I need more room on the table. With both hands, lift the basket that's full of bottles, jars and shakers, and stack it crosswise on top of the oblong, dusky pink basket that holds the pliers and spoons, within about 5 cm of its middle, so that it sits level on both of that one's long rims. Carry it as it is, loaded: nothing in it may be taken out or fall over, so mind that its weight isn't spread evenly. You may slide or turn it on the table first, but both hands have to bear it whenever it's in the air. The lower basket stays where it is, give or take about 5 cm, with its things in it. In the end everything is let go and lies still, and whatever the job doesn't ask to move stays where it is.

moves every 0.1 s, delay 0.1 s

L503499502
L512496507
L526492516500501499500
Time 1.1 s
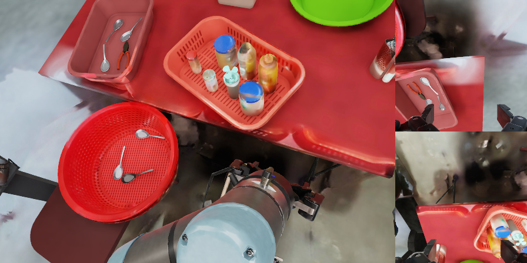C564 R514629285524588542411502546088 L264630413522588542412500547088

L544487527500502498500
L564484537500503497500
L584483547500504496500
L605485556499505495500
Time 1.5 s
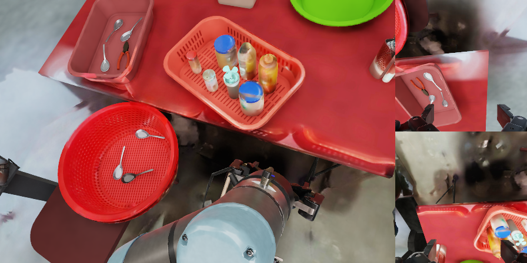C564 R514629285524588542411502546088 L278627420525588541413502549088

L624490562499506494500
L601494550499505495500
L614501552499506495500
L628510553499506495500
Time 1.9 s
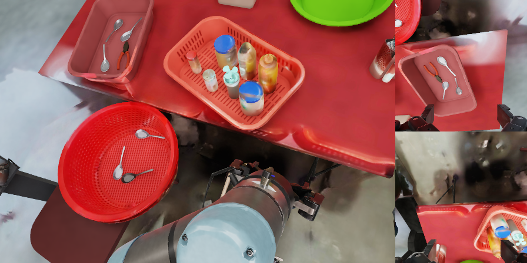C564 R514629285524588542411502546088 L301625432530587539415505552088

L605511542500505496500
L624521545499505495500
L639533545499506494500
L614529535499505495500
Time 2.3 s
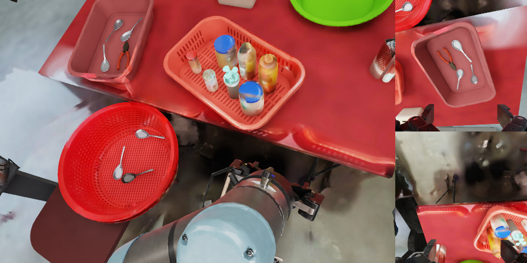C564 R514629285524588542411502546088 L329628443535586537417509556088

L631542535499506495500
L597534524499504496500
L615548525499505496500
L631563523498506495500
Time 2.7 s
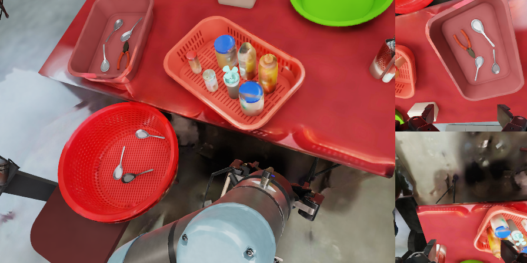C564 R514629285524588542411502546088 L361639452540585535421513560088

L608554517499505496500
L620568514498505495500
L587553508499504496500
L599566505498505496500
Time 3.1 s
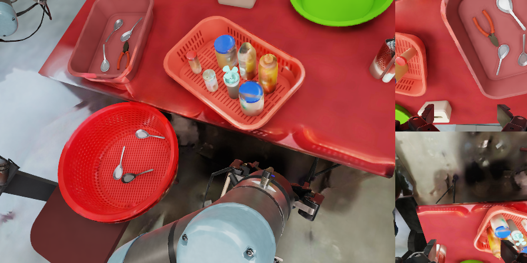C564 R514629285524588542411502546088 L388653455544584532424516563088

L606579501498505496500
L586566499498504497500
L590575495498505496500
L587579491498505496500
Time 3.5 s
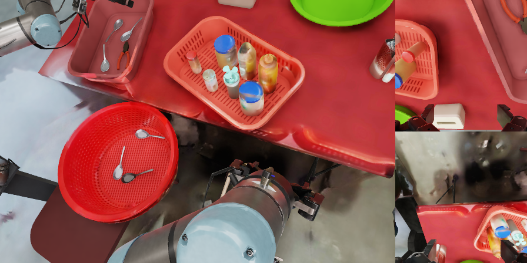C564 R514629285524588542411502546088 L408668456547583529426519565088

L586583488498505496500
L579581487499504496500
L566571487499504497500
L548555489499503498500
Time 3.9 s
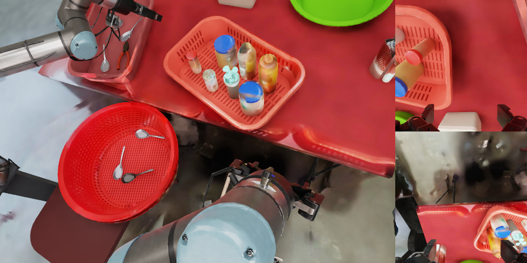C564 R514629285524588542411502546088 L427687453551582526430522567088

L531536492
L518522495
L510511497
L505506498
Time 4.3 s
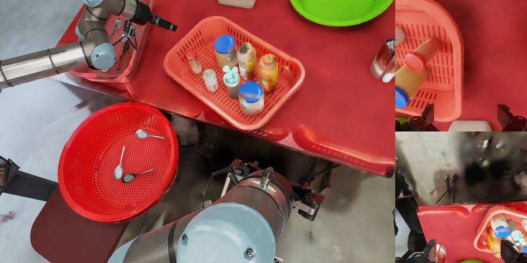C564 R514629285524588542411502546088 L434695451552582525431523568088

L503503499
L502502499
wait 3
R502501502
R508504506500501500500
R516508513501502501500
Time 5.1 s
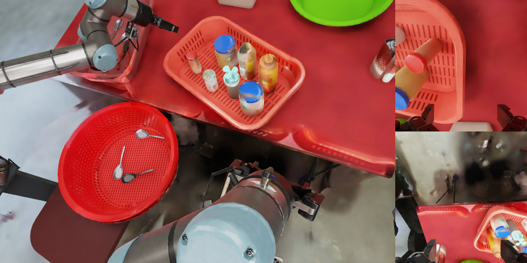C564 R515630286524588542411502546088 L435696451552582525431524568088

R527515523502503501500
R536522533503505501500
R543530544503506502500
R547539555504507502500
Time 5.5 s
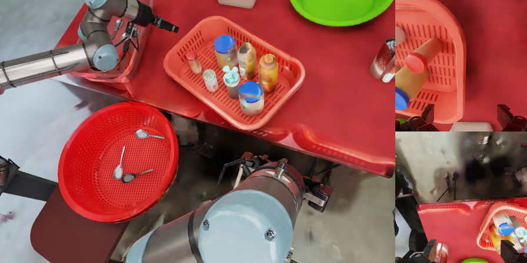C564 R523634293525587543413500549088 L435696451552582525431524569088

R548548565505508503500
R546558575506509503500
R541566582507510503500
R533574588507511504500
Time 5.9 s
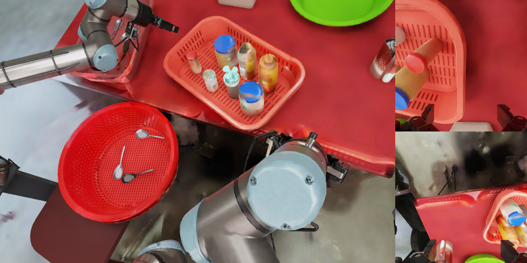C564 R533644307525586545416497555088 L435696451552582525431524569088

R523580591508511504500
R512585591509510505500
R501588588509510505500
R491588583509510505500
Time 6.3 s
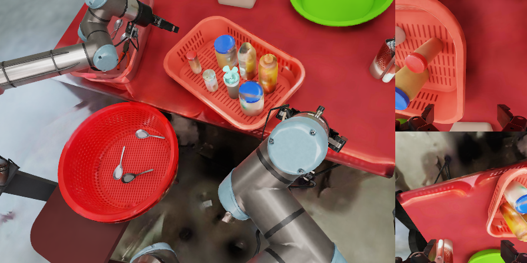C564 R539663329527584548422490561088 L435696451552582525431524569088

R483586576509509505500
R476581568508508505500
R473573559508507505500
R473564548507506504500
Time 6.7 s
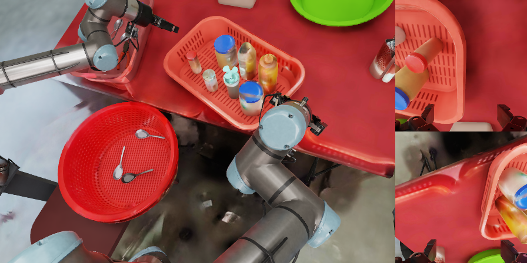C564 R536683347527581552427482566088 L435696451552582525431524569088

R475552537506505504500
R480538526504504503500
R487525516503502502500
R492515509
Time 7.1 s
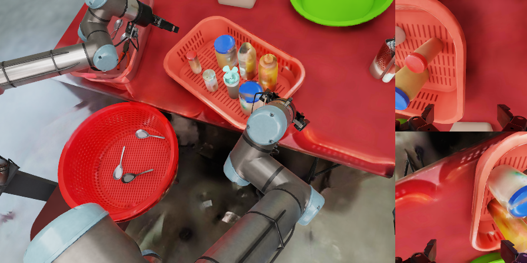C564 R530695355527579555430477568088 L435696451552582525431524569088

R496508505
R498504502
R498503501
R499502501
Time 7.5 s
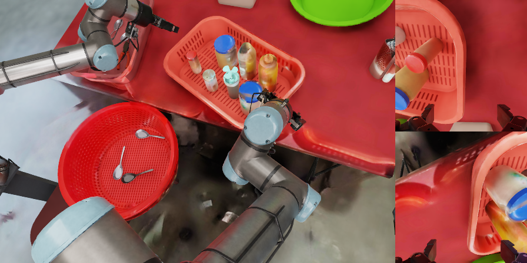C564 R530696356527579555431476568088 L435696451552582525431524568088

R499502501
hold
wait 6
R500503504500500500465 L503504501500500500465
R500507508500500500465 L507509501500500500465
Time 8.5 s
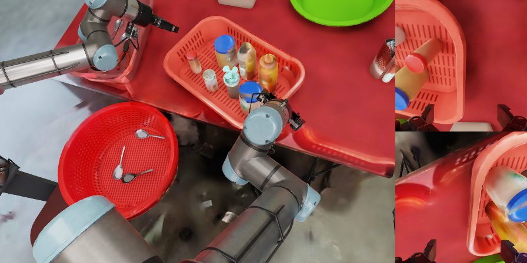C564 R529697357526579555430476568088 L435696451552582525431524569088

R501511512500500500465 L510513502500499500465
R501514515 L513518502
R501516517500501500479 L515520502500499500477
R501512513500501500494 L512516501500500500492
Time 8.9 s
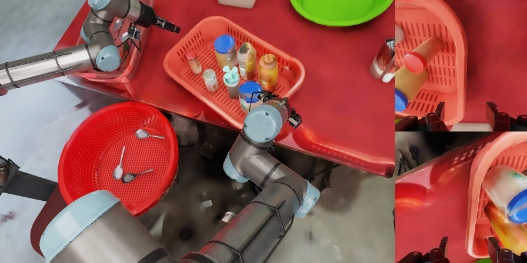C564 R529700360526579555431476568052 L438699451552582525431524568052

R501513514 L512517501
R501513514 L512517501
R501514516 L514519501
R501515517 L515520502
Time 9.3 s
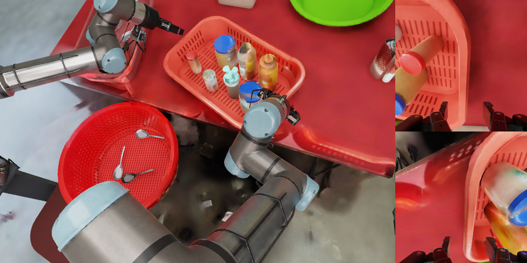C564 R529703363527579555431476568052 L440702452552582525431524568053

R501516517 L515520502
R501512513 L512516501
R503512512500500500491 L511516502500499500491
R504512510500500500491 L510516503500499500491
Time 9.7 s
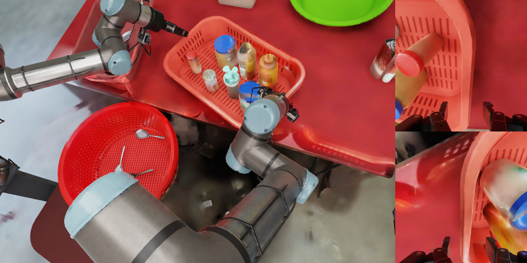C564 R530707367527579555431476568052 L443706452553581525431524568053

R504512510500500500491 L509516503500499500491
R504512509 L509516504
R504512508 L508515503
R504511508 L508514503
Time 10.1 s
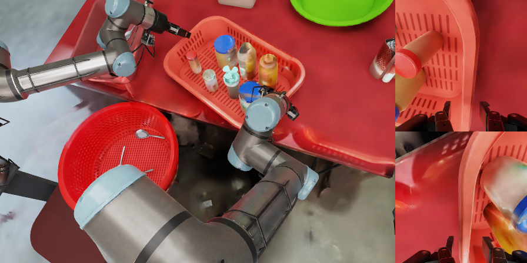C564 R530710369527579555431476568043 L445709453552581525430524568044

R504510507 L507513503
R504509506 L507512503
R504508506 L506512502
R503507505 L506511502
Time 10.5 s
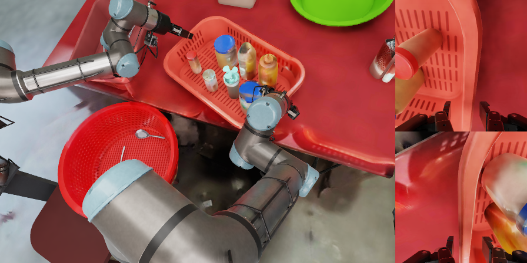C564 R531712371527579555431476568043 L447712454552581525430524568044

R503507505 L505510502
R503506504 L505509502
R502506504 L504508502
R502505503 L504508501
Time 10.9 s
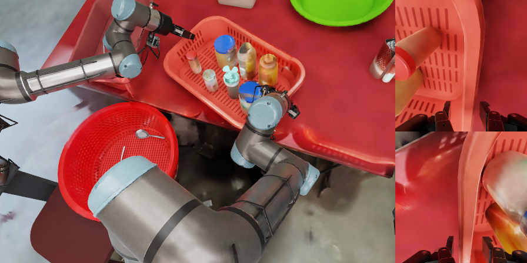C564 R532714372527579555431476568043 L448714454552581525430524568044

R502504503 L503507501
R502504503 L503507501
R502503503 L503507501
R502503502 L503507501
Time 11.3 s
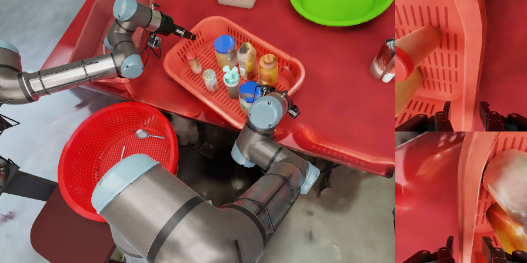C564 R532715373527579555431476568043 L449714454552581525430524568044

R502503502 L503506501
R502503502 L502506501
R502503502 L502506501
R502503502 L502506501
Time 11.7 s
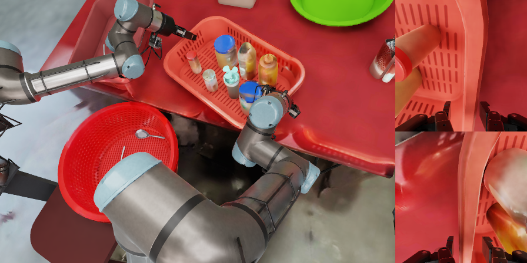C564 R533716373527579555431476568043 L449715455552581525430524568044

R501503502 L502506501
R501503502 L503506501
R501503502 L503506501
R501502502500500499460 L502506501500500500460
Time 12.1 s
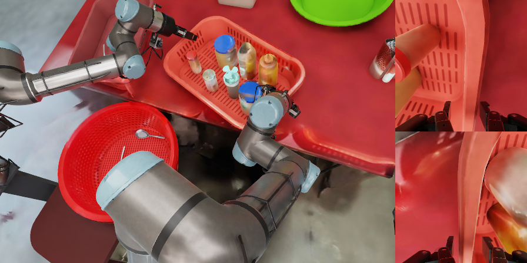C564 R533716374527579555431476568043 L450716455552581525430524568044

R501502501500500499460 L501505501500500500460
R501501501500500499460 L501504500500500500460
L501503500
R501500500499500500470 L501503500500500500467
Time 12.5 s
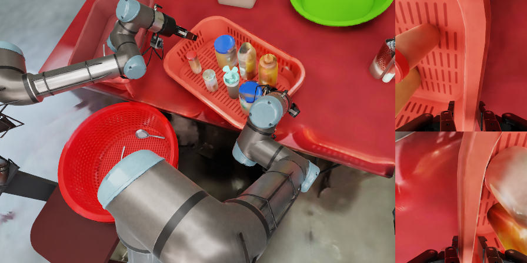C564 R533717374527579555431476568013 L450717455552581525430524568015

R501500500499500500486 L500502500500500500483
R501500500499500500489 L501502500500501500489
R500500500500500500489 L500502499500501500489
R500500500500500500489 L500501499500501500489
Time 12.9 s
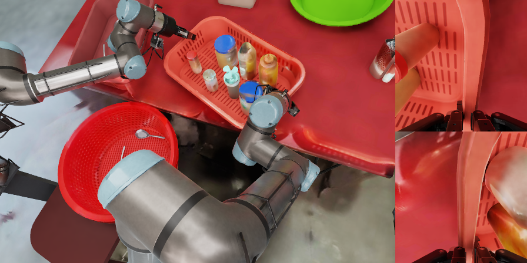C564 R533717374527579555431476568011 L450717455553581526431524568011

hold
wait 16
R500494500 L499496499
R499489501 L498490500
R498483501 L497484500
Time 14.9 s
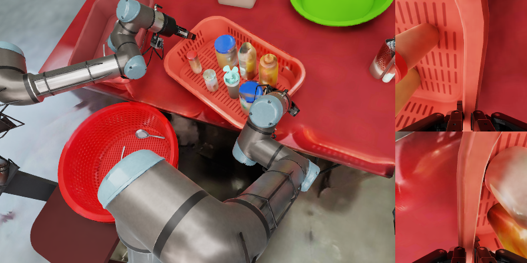C564 R533717374527579555431476568011 L450717455553581525431524568011

R498478502 L496478500
R499478503 L497478501
R497477504 L495476501500499500490
R496477505501499499490 L493476502
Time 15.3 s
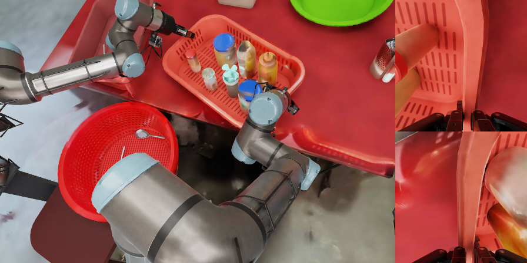C564 R532713374527580554431476568011 L449713455552582525431523568011

R494476507 L490475502
R493475508501498499490 L489474503
R492474508 L488473503500498499490
R492473508 L487473503
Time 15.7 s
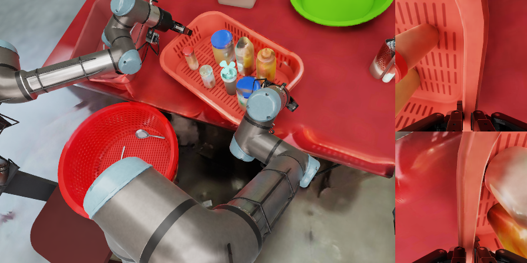C564 R531709375526579555430476568011 L447709456552582525430523568011

R492473508 L487473503
R491474509501498500490 L486473504
R490475510 L485473505500498500490
R489475510 L485474505
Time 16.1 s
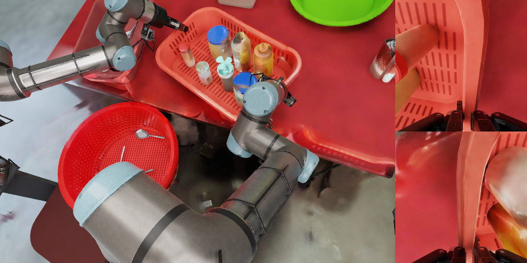C564 R529704377526579555430476567011 L444704457552582526429524567011

R488476510501498500490 L484475505
R488476511 L483475505500498499490
R488476511 L483475504
R488476511501498499490 L483476504
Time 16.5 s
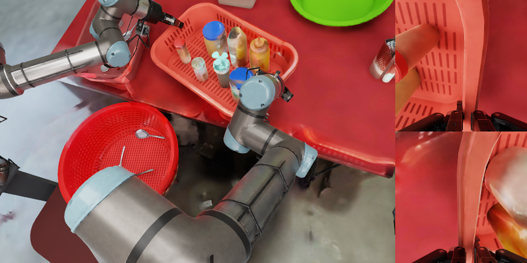C564 R525699380525580555429476566011 L440699458551582526428524565011

R489476510 L484476504501498499490
R489477510 L484476504
R488477511500498499490 L483476504
R488478511 L482477505501498499490
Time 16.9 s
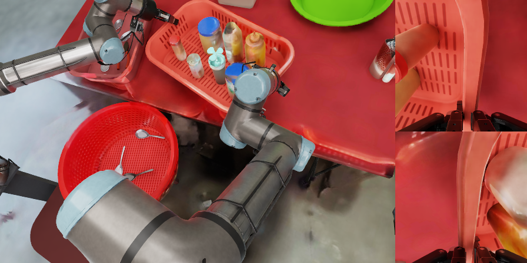C564 R523695382524579556428476565011 L436696459551582527427523565011

R487478512500498500490 L482477505
R487478512 L482477505500498499490
R487478512501498500490 L481477505
R486478511 L481477505500498499490
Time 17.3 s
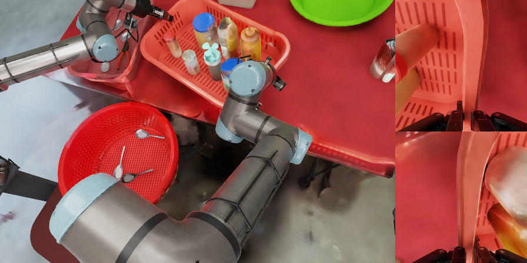C564 R520691384523580556427477564011 L432692460550582528426523564011

R486478511501498499490 L481477505
R490482509 L486482503
R493486506 L490486502
R496490504 L494489501
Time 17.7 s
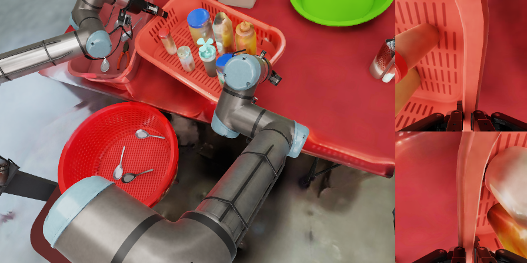C564 R517688387523580556426477563011 L428688461550582529426524563011

R498492502 L497492500
R499493502 L498493500
R500494501 L499493500
R500494501 L499494500
R500494501 L499494499
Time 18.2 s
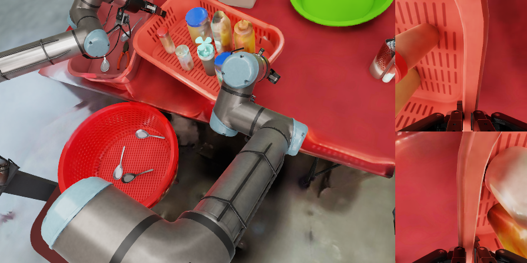C564 R516687387523580556426477563011 L428687461550582529426524563011

R500495501 L500495499
R500495501 L500495499
R501495501 L500495500
R501495501 L500496500
R500496501 L500496500
R500496501 L500496500
R500496500 L500496500
R500496500 L500496500
R500496500 L500496500
R500496500 L500497500
R500497500 L500497500
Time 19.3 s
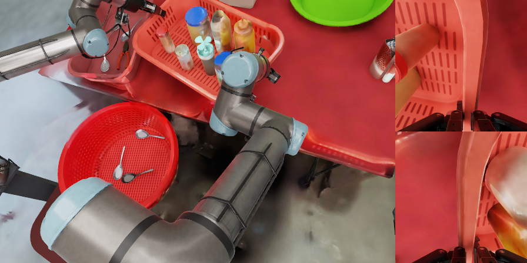C564 R516686387523579556426477563011 L428686461551581529426524563011

R500498500
R500498501
R500499501
hold
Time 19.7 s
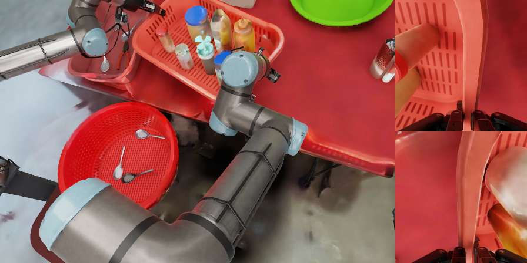C564 R516686387523579557426477563011 L427686461551581529426524563011

hold
R496500504500499500490 L494501501500499501490
R492500507 L489501503
R488500510500498500490 L483501504500498501490
R485501512 L479502505500497501490
R483502513500497501490 L477502506
R482502514 L476502506500497500490
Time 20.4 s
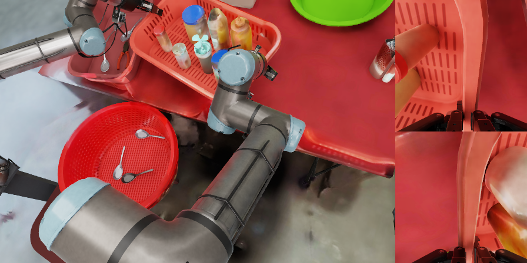C564 R514685389522579557425477562011 L423685462550582530425523561011

R482502514 L476502506
R482502514500497501490 L476502506500497500490
R482502514 L476502506
R482502514 L476502506
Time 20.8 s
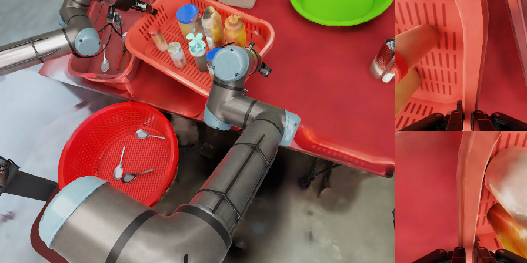C564 R509685393520579558423476560011 L417686464549581531423524560011

R481502514500497500490 L475501506500497500490
R481502514 L475501506
R481502514 L475501506
R482503514499498500490 L476502506500497500490
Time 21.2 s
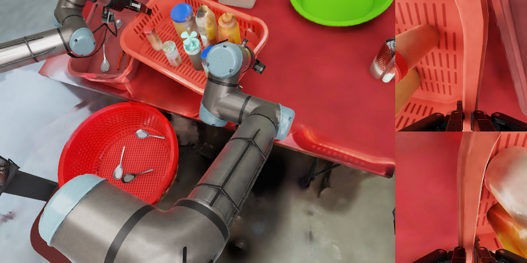C564 R505685396519579559422476558011 L412685465549581532422524558011

R482503514499498500490 L476502506
R482503514499497500490 L476502506
R482503514 L476501506500497500490
R482503514 L476501506
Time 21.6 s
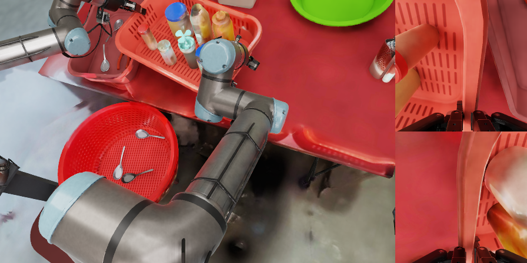C564 R501685400518579559421476557011 L406686467548581533421524557011

R482502514500497500490 L476501506500497500490
R482502514 L476501506
R482502513 L477501505500497500490
R482503514499498500490 L476501506
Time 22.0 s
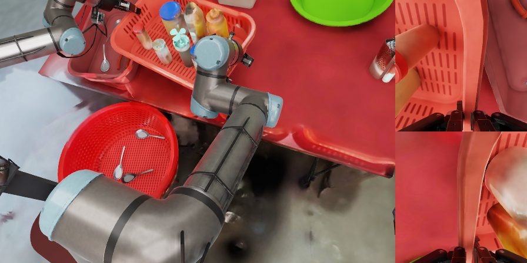C564 R496685403517579559420476555011 L401685468547581534420524555011

R482503514499498501490 L476502506500497500490
R481503514499497501490 L476502506
R481503514 L476502506500497500490
R481502514 L475501506
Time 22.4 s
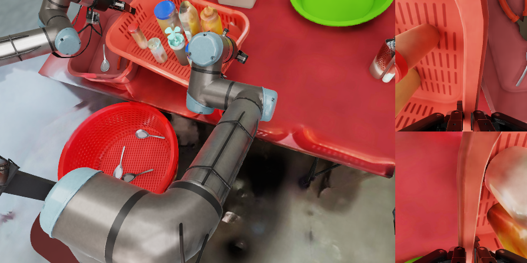C564 R491685407516579559419476553011 L394686470547581535419524553011

R481502514500497500490 L475501506
R482502514 L476501505500497500490
R482502514 L477502505
R482503514500498500490 L477502505
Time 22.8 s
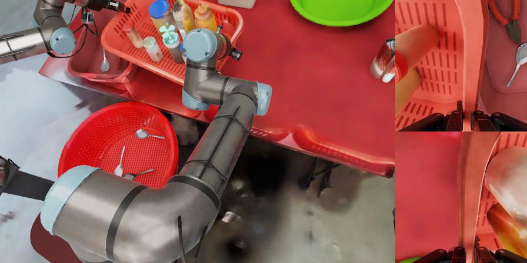C564 R487685410515579560418476552011 L389685471546581536418524552011

R482503514499498500490 L476502506500497500490
R481503514499497500490 L476502506
R481502515 L476501506500497500490
R481503515 L475501506
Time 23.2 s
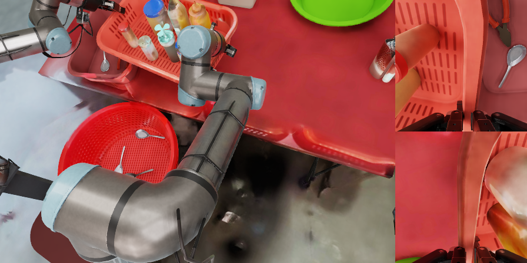C564 R483685413513579560417476550011 L384686473545581537417524550011

R482503514500498500490 L477501505
R482503514500498500490 L477501505500497500490
R482503513500498500490 L477501505
R482502514499497500490 L477502505
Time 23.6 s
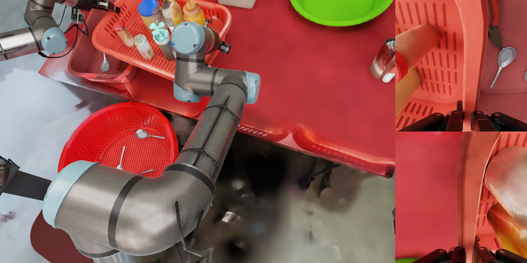C564 R479685417512579560416476548011 L378685474545581538416524548011

R481502514 L476502505500497500490
R481502514499497500490 L476502505
R480503515 L475502506500497500490
R482503514 L477501505
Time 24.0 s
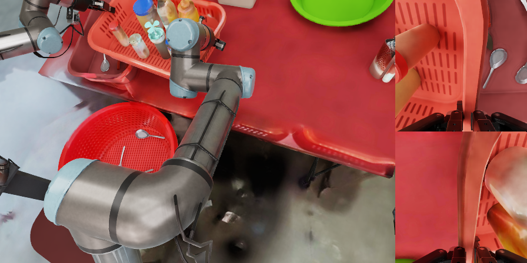C564 R474685420511579560415476547011 L372685476544581538415524547011

R481503514500498501490 L477501505
R482503514500498501490 L477501505500497500490
R481503514500497501490 L477501505
R481503514 L476502505
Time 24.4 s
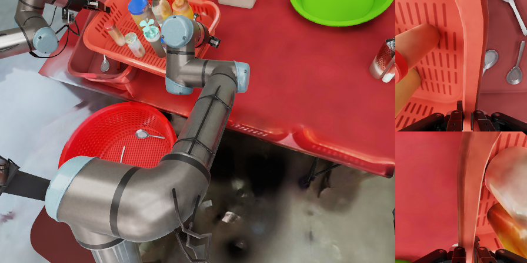C564 R469685424510579561414476545011 L366685477543581540414524545011

R480502515 L475502506500497500490
R480502515499497500490 L475502506
R482502514 L477502505
R482502513 L477502505500498500490
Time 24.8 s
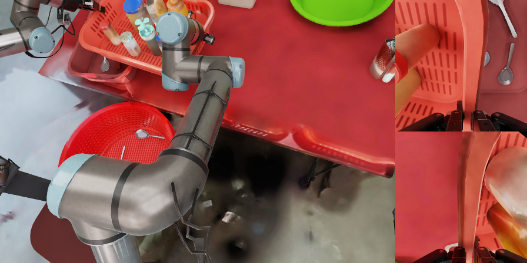C564 R465685428508579561413476543011 L360685479542581540413524543011

R482503513499498500490 L477502505500497500490
R481503514500498500490 L477501505
R481503514500497500490 L476501505
R480503515 L476501506500497500490
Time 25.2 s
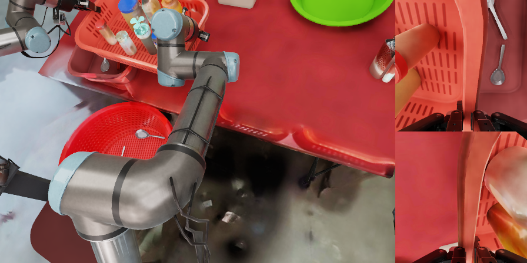C564 R460685431507579561412476541011 L355685480541581541412524541011

R480503515 L476501506
R482503514499498500490 L478502505
R482503514499498500490 L478502505500497501490
R482503514 L478502505
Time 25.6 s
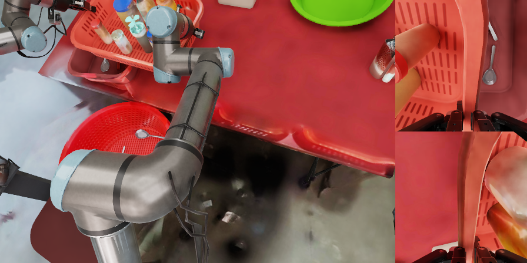C564 R456685434506579561411476540011 L350685481541581542411524540011

R481503514499497500490 L477502505
R480503514 L476502505500497500490
R480502514 L476502505
R480502515500497500490 L476502505500497500490
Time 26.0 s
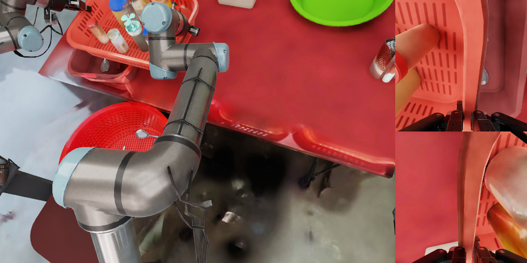C564 R451685438505579561411476538011 L344685483539581543410524538011

R481502514 L477501505
R481503514 L478501505
R481503514500497500490 L477501505500498500490
R481503514 L477502505499498500490
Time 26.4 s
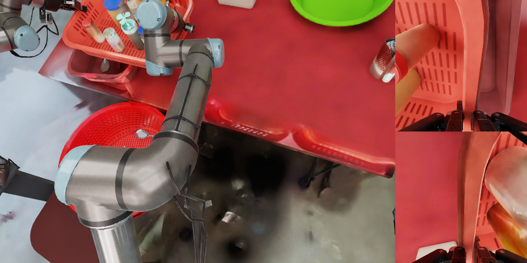C564 R447685441504579562410476536011 L339685484539581544410524536011

R481503514 L477502505499497500490
R480503515499497500490 L476502505
R480503515 L476502505500497500490
R481503514 L477502504
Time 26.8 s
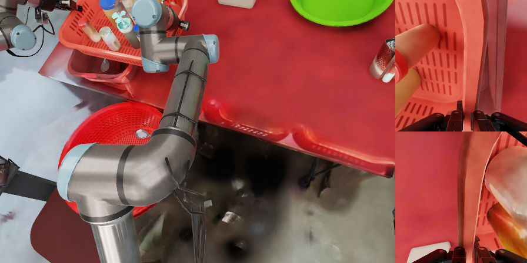C564 R442685445502579562409476534011 L334685485538581544409524534011

R481503514499497500490 L478502504500497500490
R481503514 L478502504
R481503514 L478502505
R480503514500497500490 L477502505500498500490
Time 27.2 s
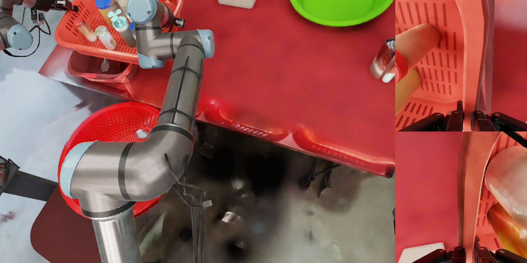C564 R438685448501579561408476532011 L328685486537581545408524532011

R480503514 L477501505
R480502514 L477501505500497500490
R481502514500497500490 L478501504
R481502514 L478502504
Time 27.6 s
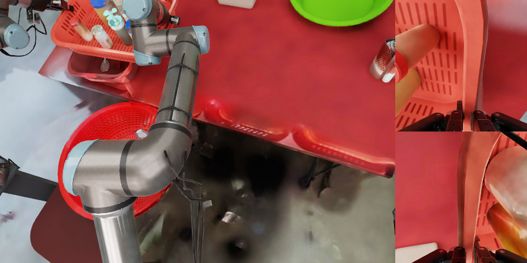C564 R433685452500579562408476530011 L322685488536581546408524530011

R481503514 L477502504500497500490
R480503514499497500490 L477502505
R480503514 L477502505
R480503514 L477502505500497500490
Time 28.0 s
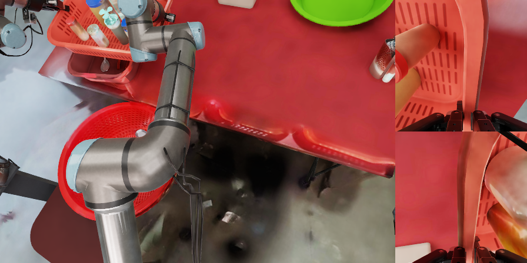C564 R429685455499579562407476529011 L318685489535581547407524529011

R481503514499497500490 L478502505
R482503513 L479502504
R485503511 L483502503
R487504510 L485503503500498500490
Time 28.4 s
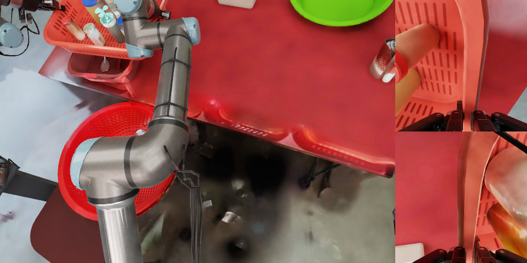C564 R424685458497579561407476527011 L313685490534581547407524527011

R488505509 L486504503
R489506508500499500490 L487505502
R489507507 L487505502
R490507507500498500490 L488505502500499500490
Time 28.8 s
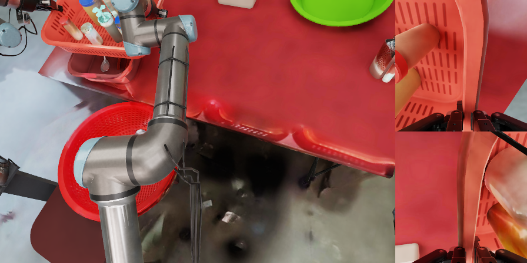C564 R421686461497579561406476526011 L309686491534581548406524526011

R492506505 L491504501
R494506505 L492505501
R495507504 L493506501
R495508504 L494507501499499500490
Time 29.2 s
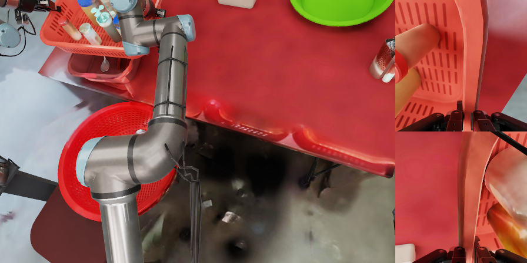C564 R419686462496579562406476525011 L307687491534581548406524525011

R495508503 L494507501
R496509503 L495508501
R496508502 L495509501
R497507502 L496508500
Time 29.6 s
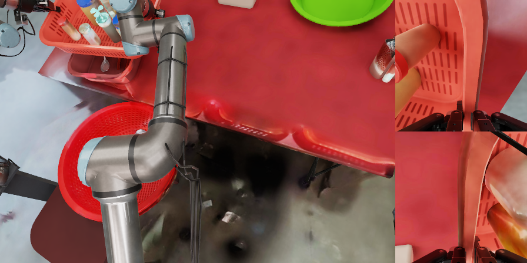C564 R418688463496579562406476524011 L306687492533581548406524525011

R498507501 L497508500
R499507501 L498508500
R499507501 L498508500
R499507501 L498508500
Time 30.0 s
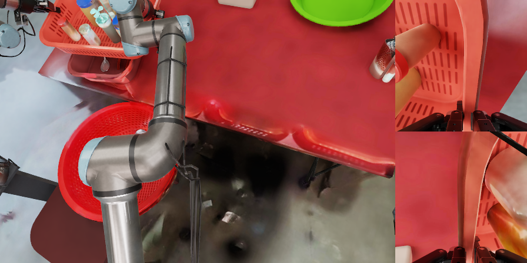C564 R417689463496579562406476524011 L305688492533581548406524524011

R499507501 L498508500
R499507501 L498508500
R499507501 L499508500
R500506501 L499507500
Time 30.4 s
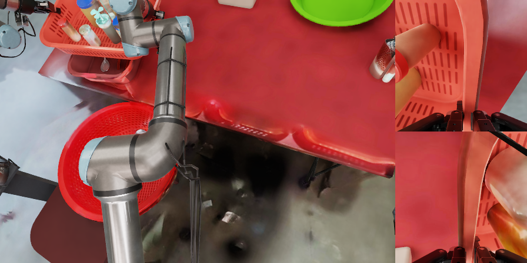C564 R417690463496579561406476524011 L305689492533581548406524524011

R500506501 L499507500
R500506501 L500508500
R500506500 L500508499
R500506500 L500508499
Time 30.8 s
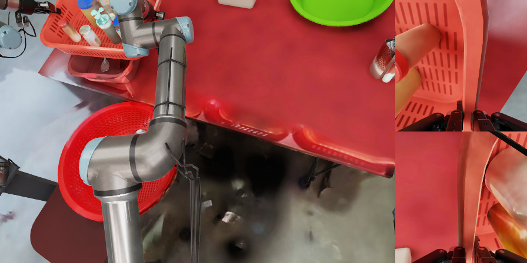C564 R417690463496579561406476524011 L305690492533581548406524524011

R500506500 L500508499
R500506500 L500508499
R501505500 L500507499
R500505500 L500506499
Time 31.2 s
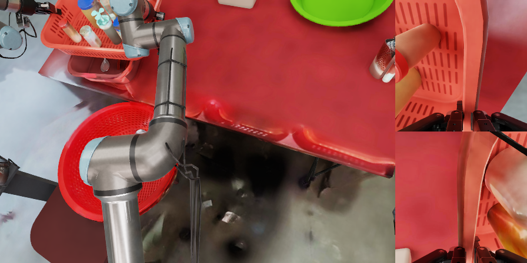C564 R417691464496579562406476524011 L305690492533581548406524524011

R500504500 L500506499
R500504500 L500505499
R500503500 L500504500
R501503500 L500502500
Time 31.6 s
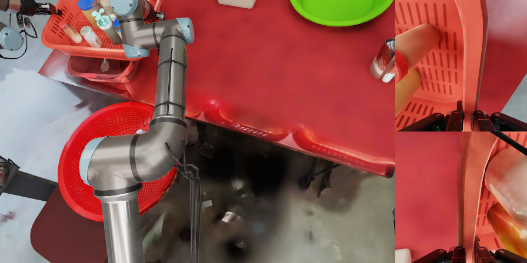C564 R417691464496579561406476524011 L305692492533581548406524524011

R501503500
R501503500
R501503500
R501503500
R500503500
R500502500
R500502500
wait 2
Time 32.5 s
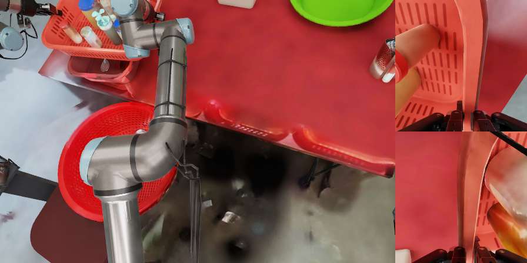C564 R417692464496579561406476524011 L305692492533581548406524524011

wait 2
R500500500500499500533 L500500500501499500533
R501500500500499500533 L500500500501499500533
R500500500500499500533 L500500500501499500533
R500500500500500500533 L500500500500500500533
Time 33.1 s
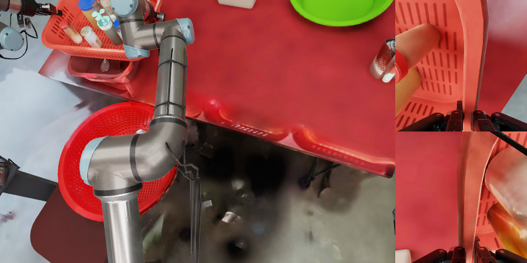C564 R417692464495579562406476524029 L305692492533581548406524524027

R501501499499500500522 L499501499500500501525
R501501499499500500507 L499501499500500501510
L499501499
R501502499
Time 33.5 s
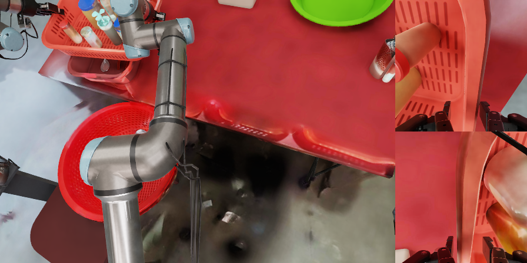C564 R417691464495579561406476524044 L305692492533581548406524524044

R501502499 L499501499
R501502500
R501502500
R501502500
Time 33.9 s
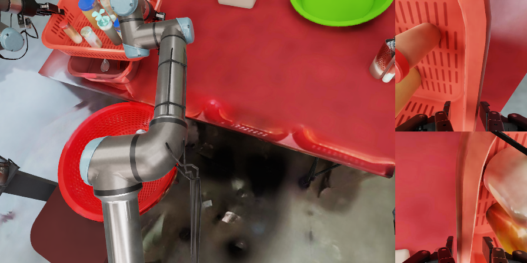C564 R417691464495579561406476524044 L305692492533581548406523524044

R501503500
R502499496 L497495497
R502494492 L496490494
R502489489 L494486492
R502482487 L493483490
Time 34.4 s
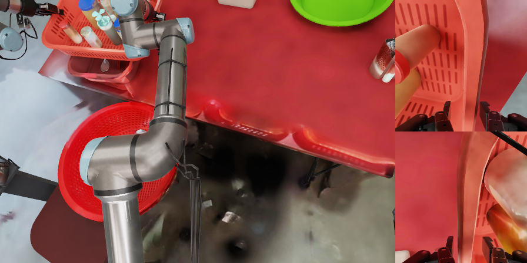C564 R417691462495579561406476524044 L304690490532581548406523524044

R502480486 L492481489
R502479485 L492480489
R502479484 L492480489
R502481486 L493482490
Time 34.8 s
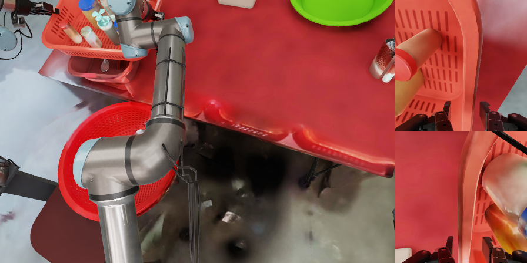C564 R417686459495579561406476524044 L302685488532581548406523524044

R504482486500500500540 L491483490500500500540
R506482486500500500540 L489483491500500500540
R508482485500500500540 L487483491500500500540
R509482484501500500540 L486483491500500499540
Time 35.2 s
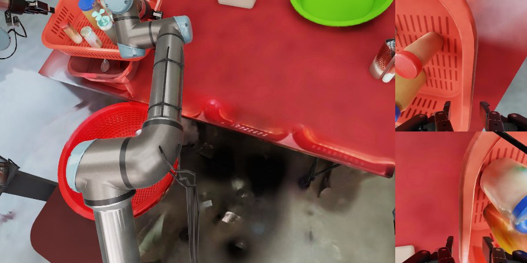C564 R418683456495579561406476524057 L300682486532581548406523524055

R509482483501500500530 L485483491500500499533
R509482483501500500515 L485483491500500499517
R509482483 L485482491
R509482484 L485483491
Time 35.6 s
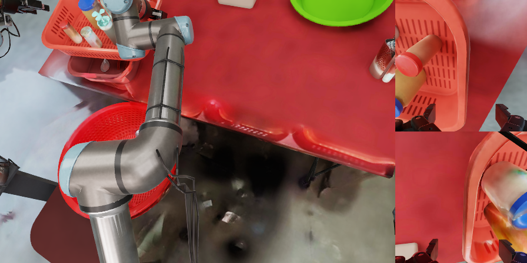C564 R420679452495579561406476524087 L297678484533581548406524524086

R507486488 L489487493
R505490492 L492491495
R503494495 L496495497
R502496497 L498497499
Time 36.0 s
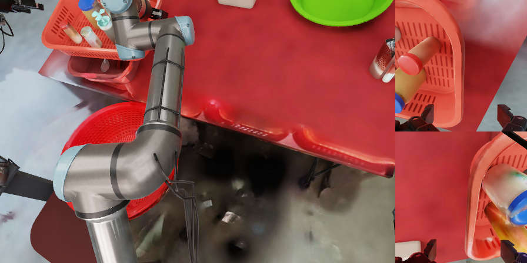C564 R421676449495579561406476524087 L294675482533581548406524524088

R502498498
hold
hold
hold
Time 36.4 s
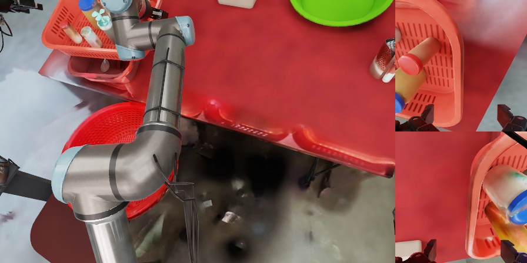C564 R422675449495579561406476524087 L294675482533581548406524524088

hold
hold
hold
hold
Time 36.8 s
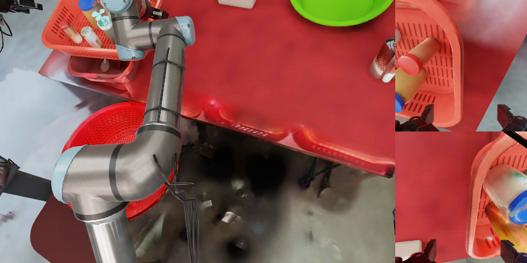C564 R422675449495579561406476524087 L294674482533581548406524524088

hold
hold
hold
hold
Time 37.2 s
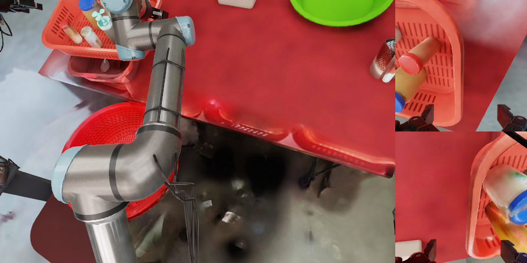C564 R422675449495579561406476524087 L294674482533581548406524524088

hold
hold
hold
hold
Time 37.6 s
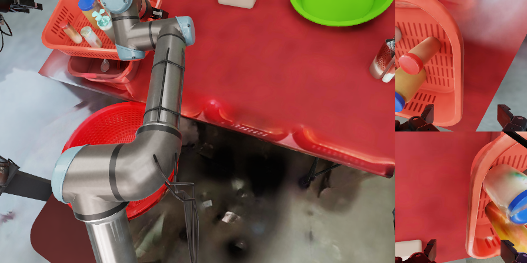C564 R422675449495579561406476524087 L294674482533581548406524524088

done
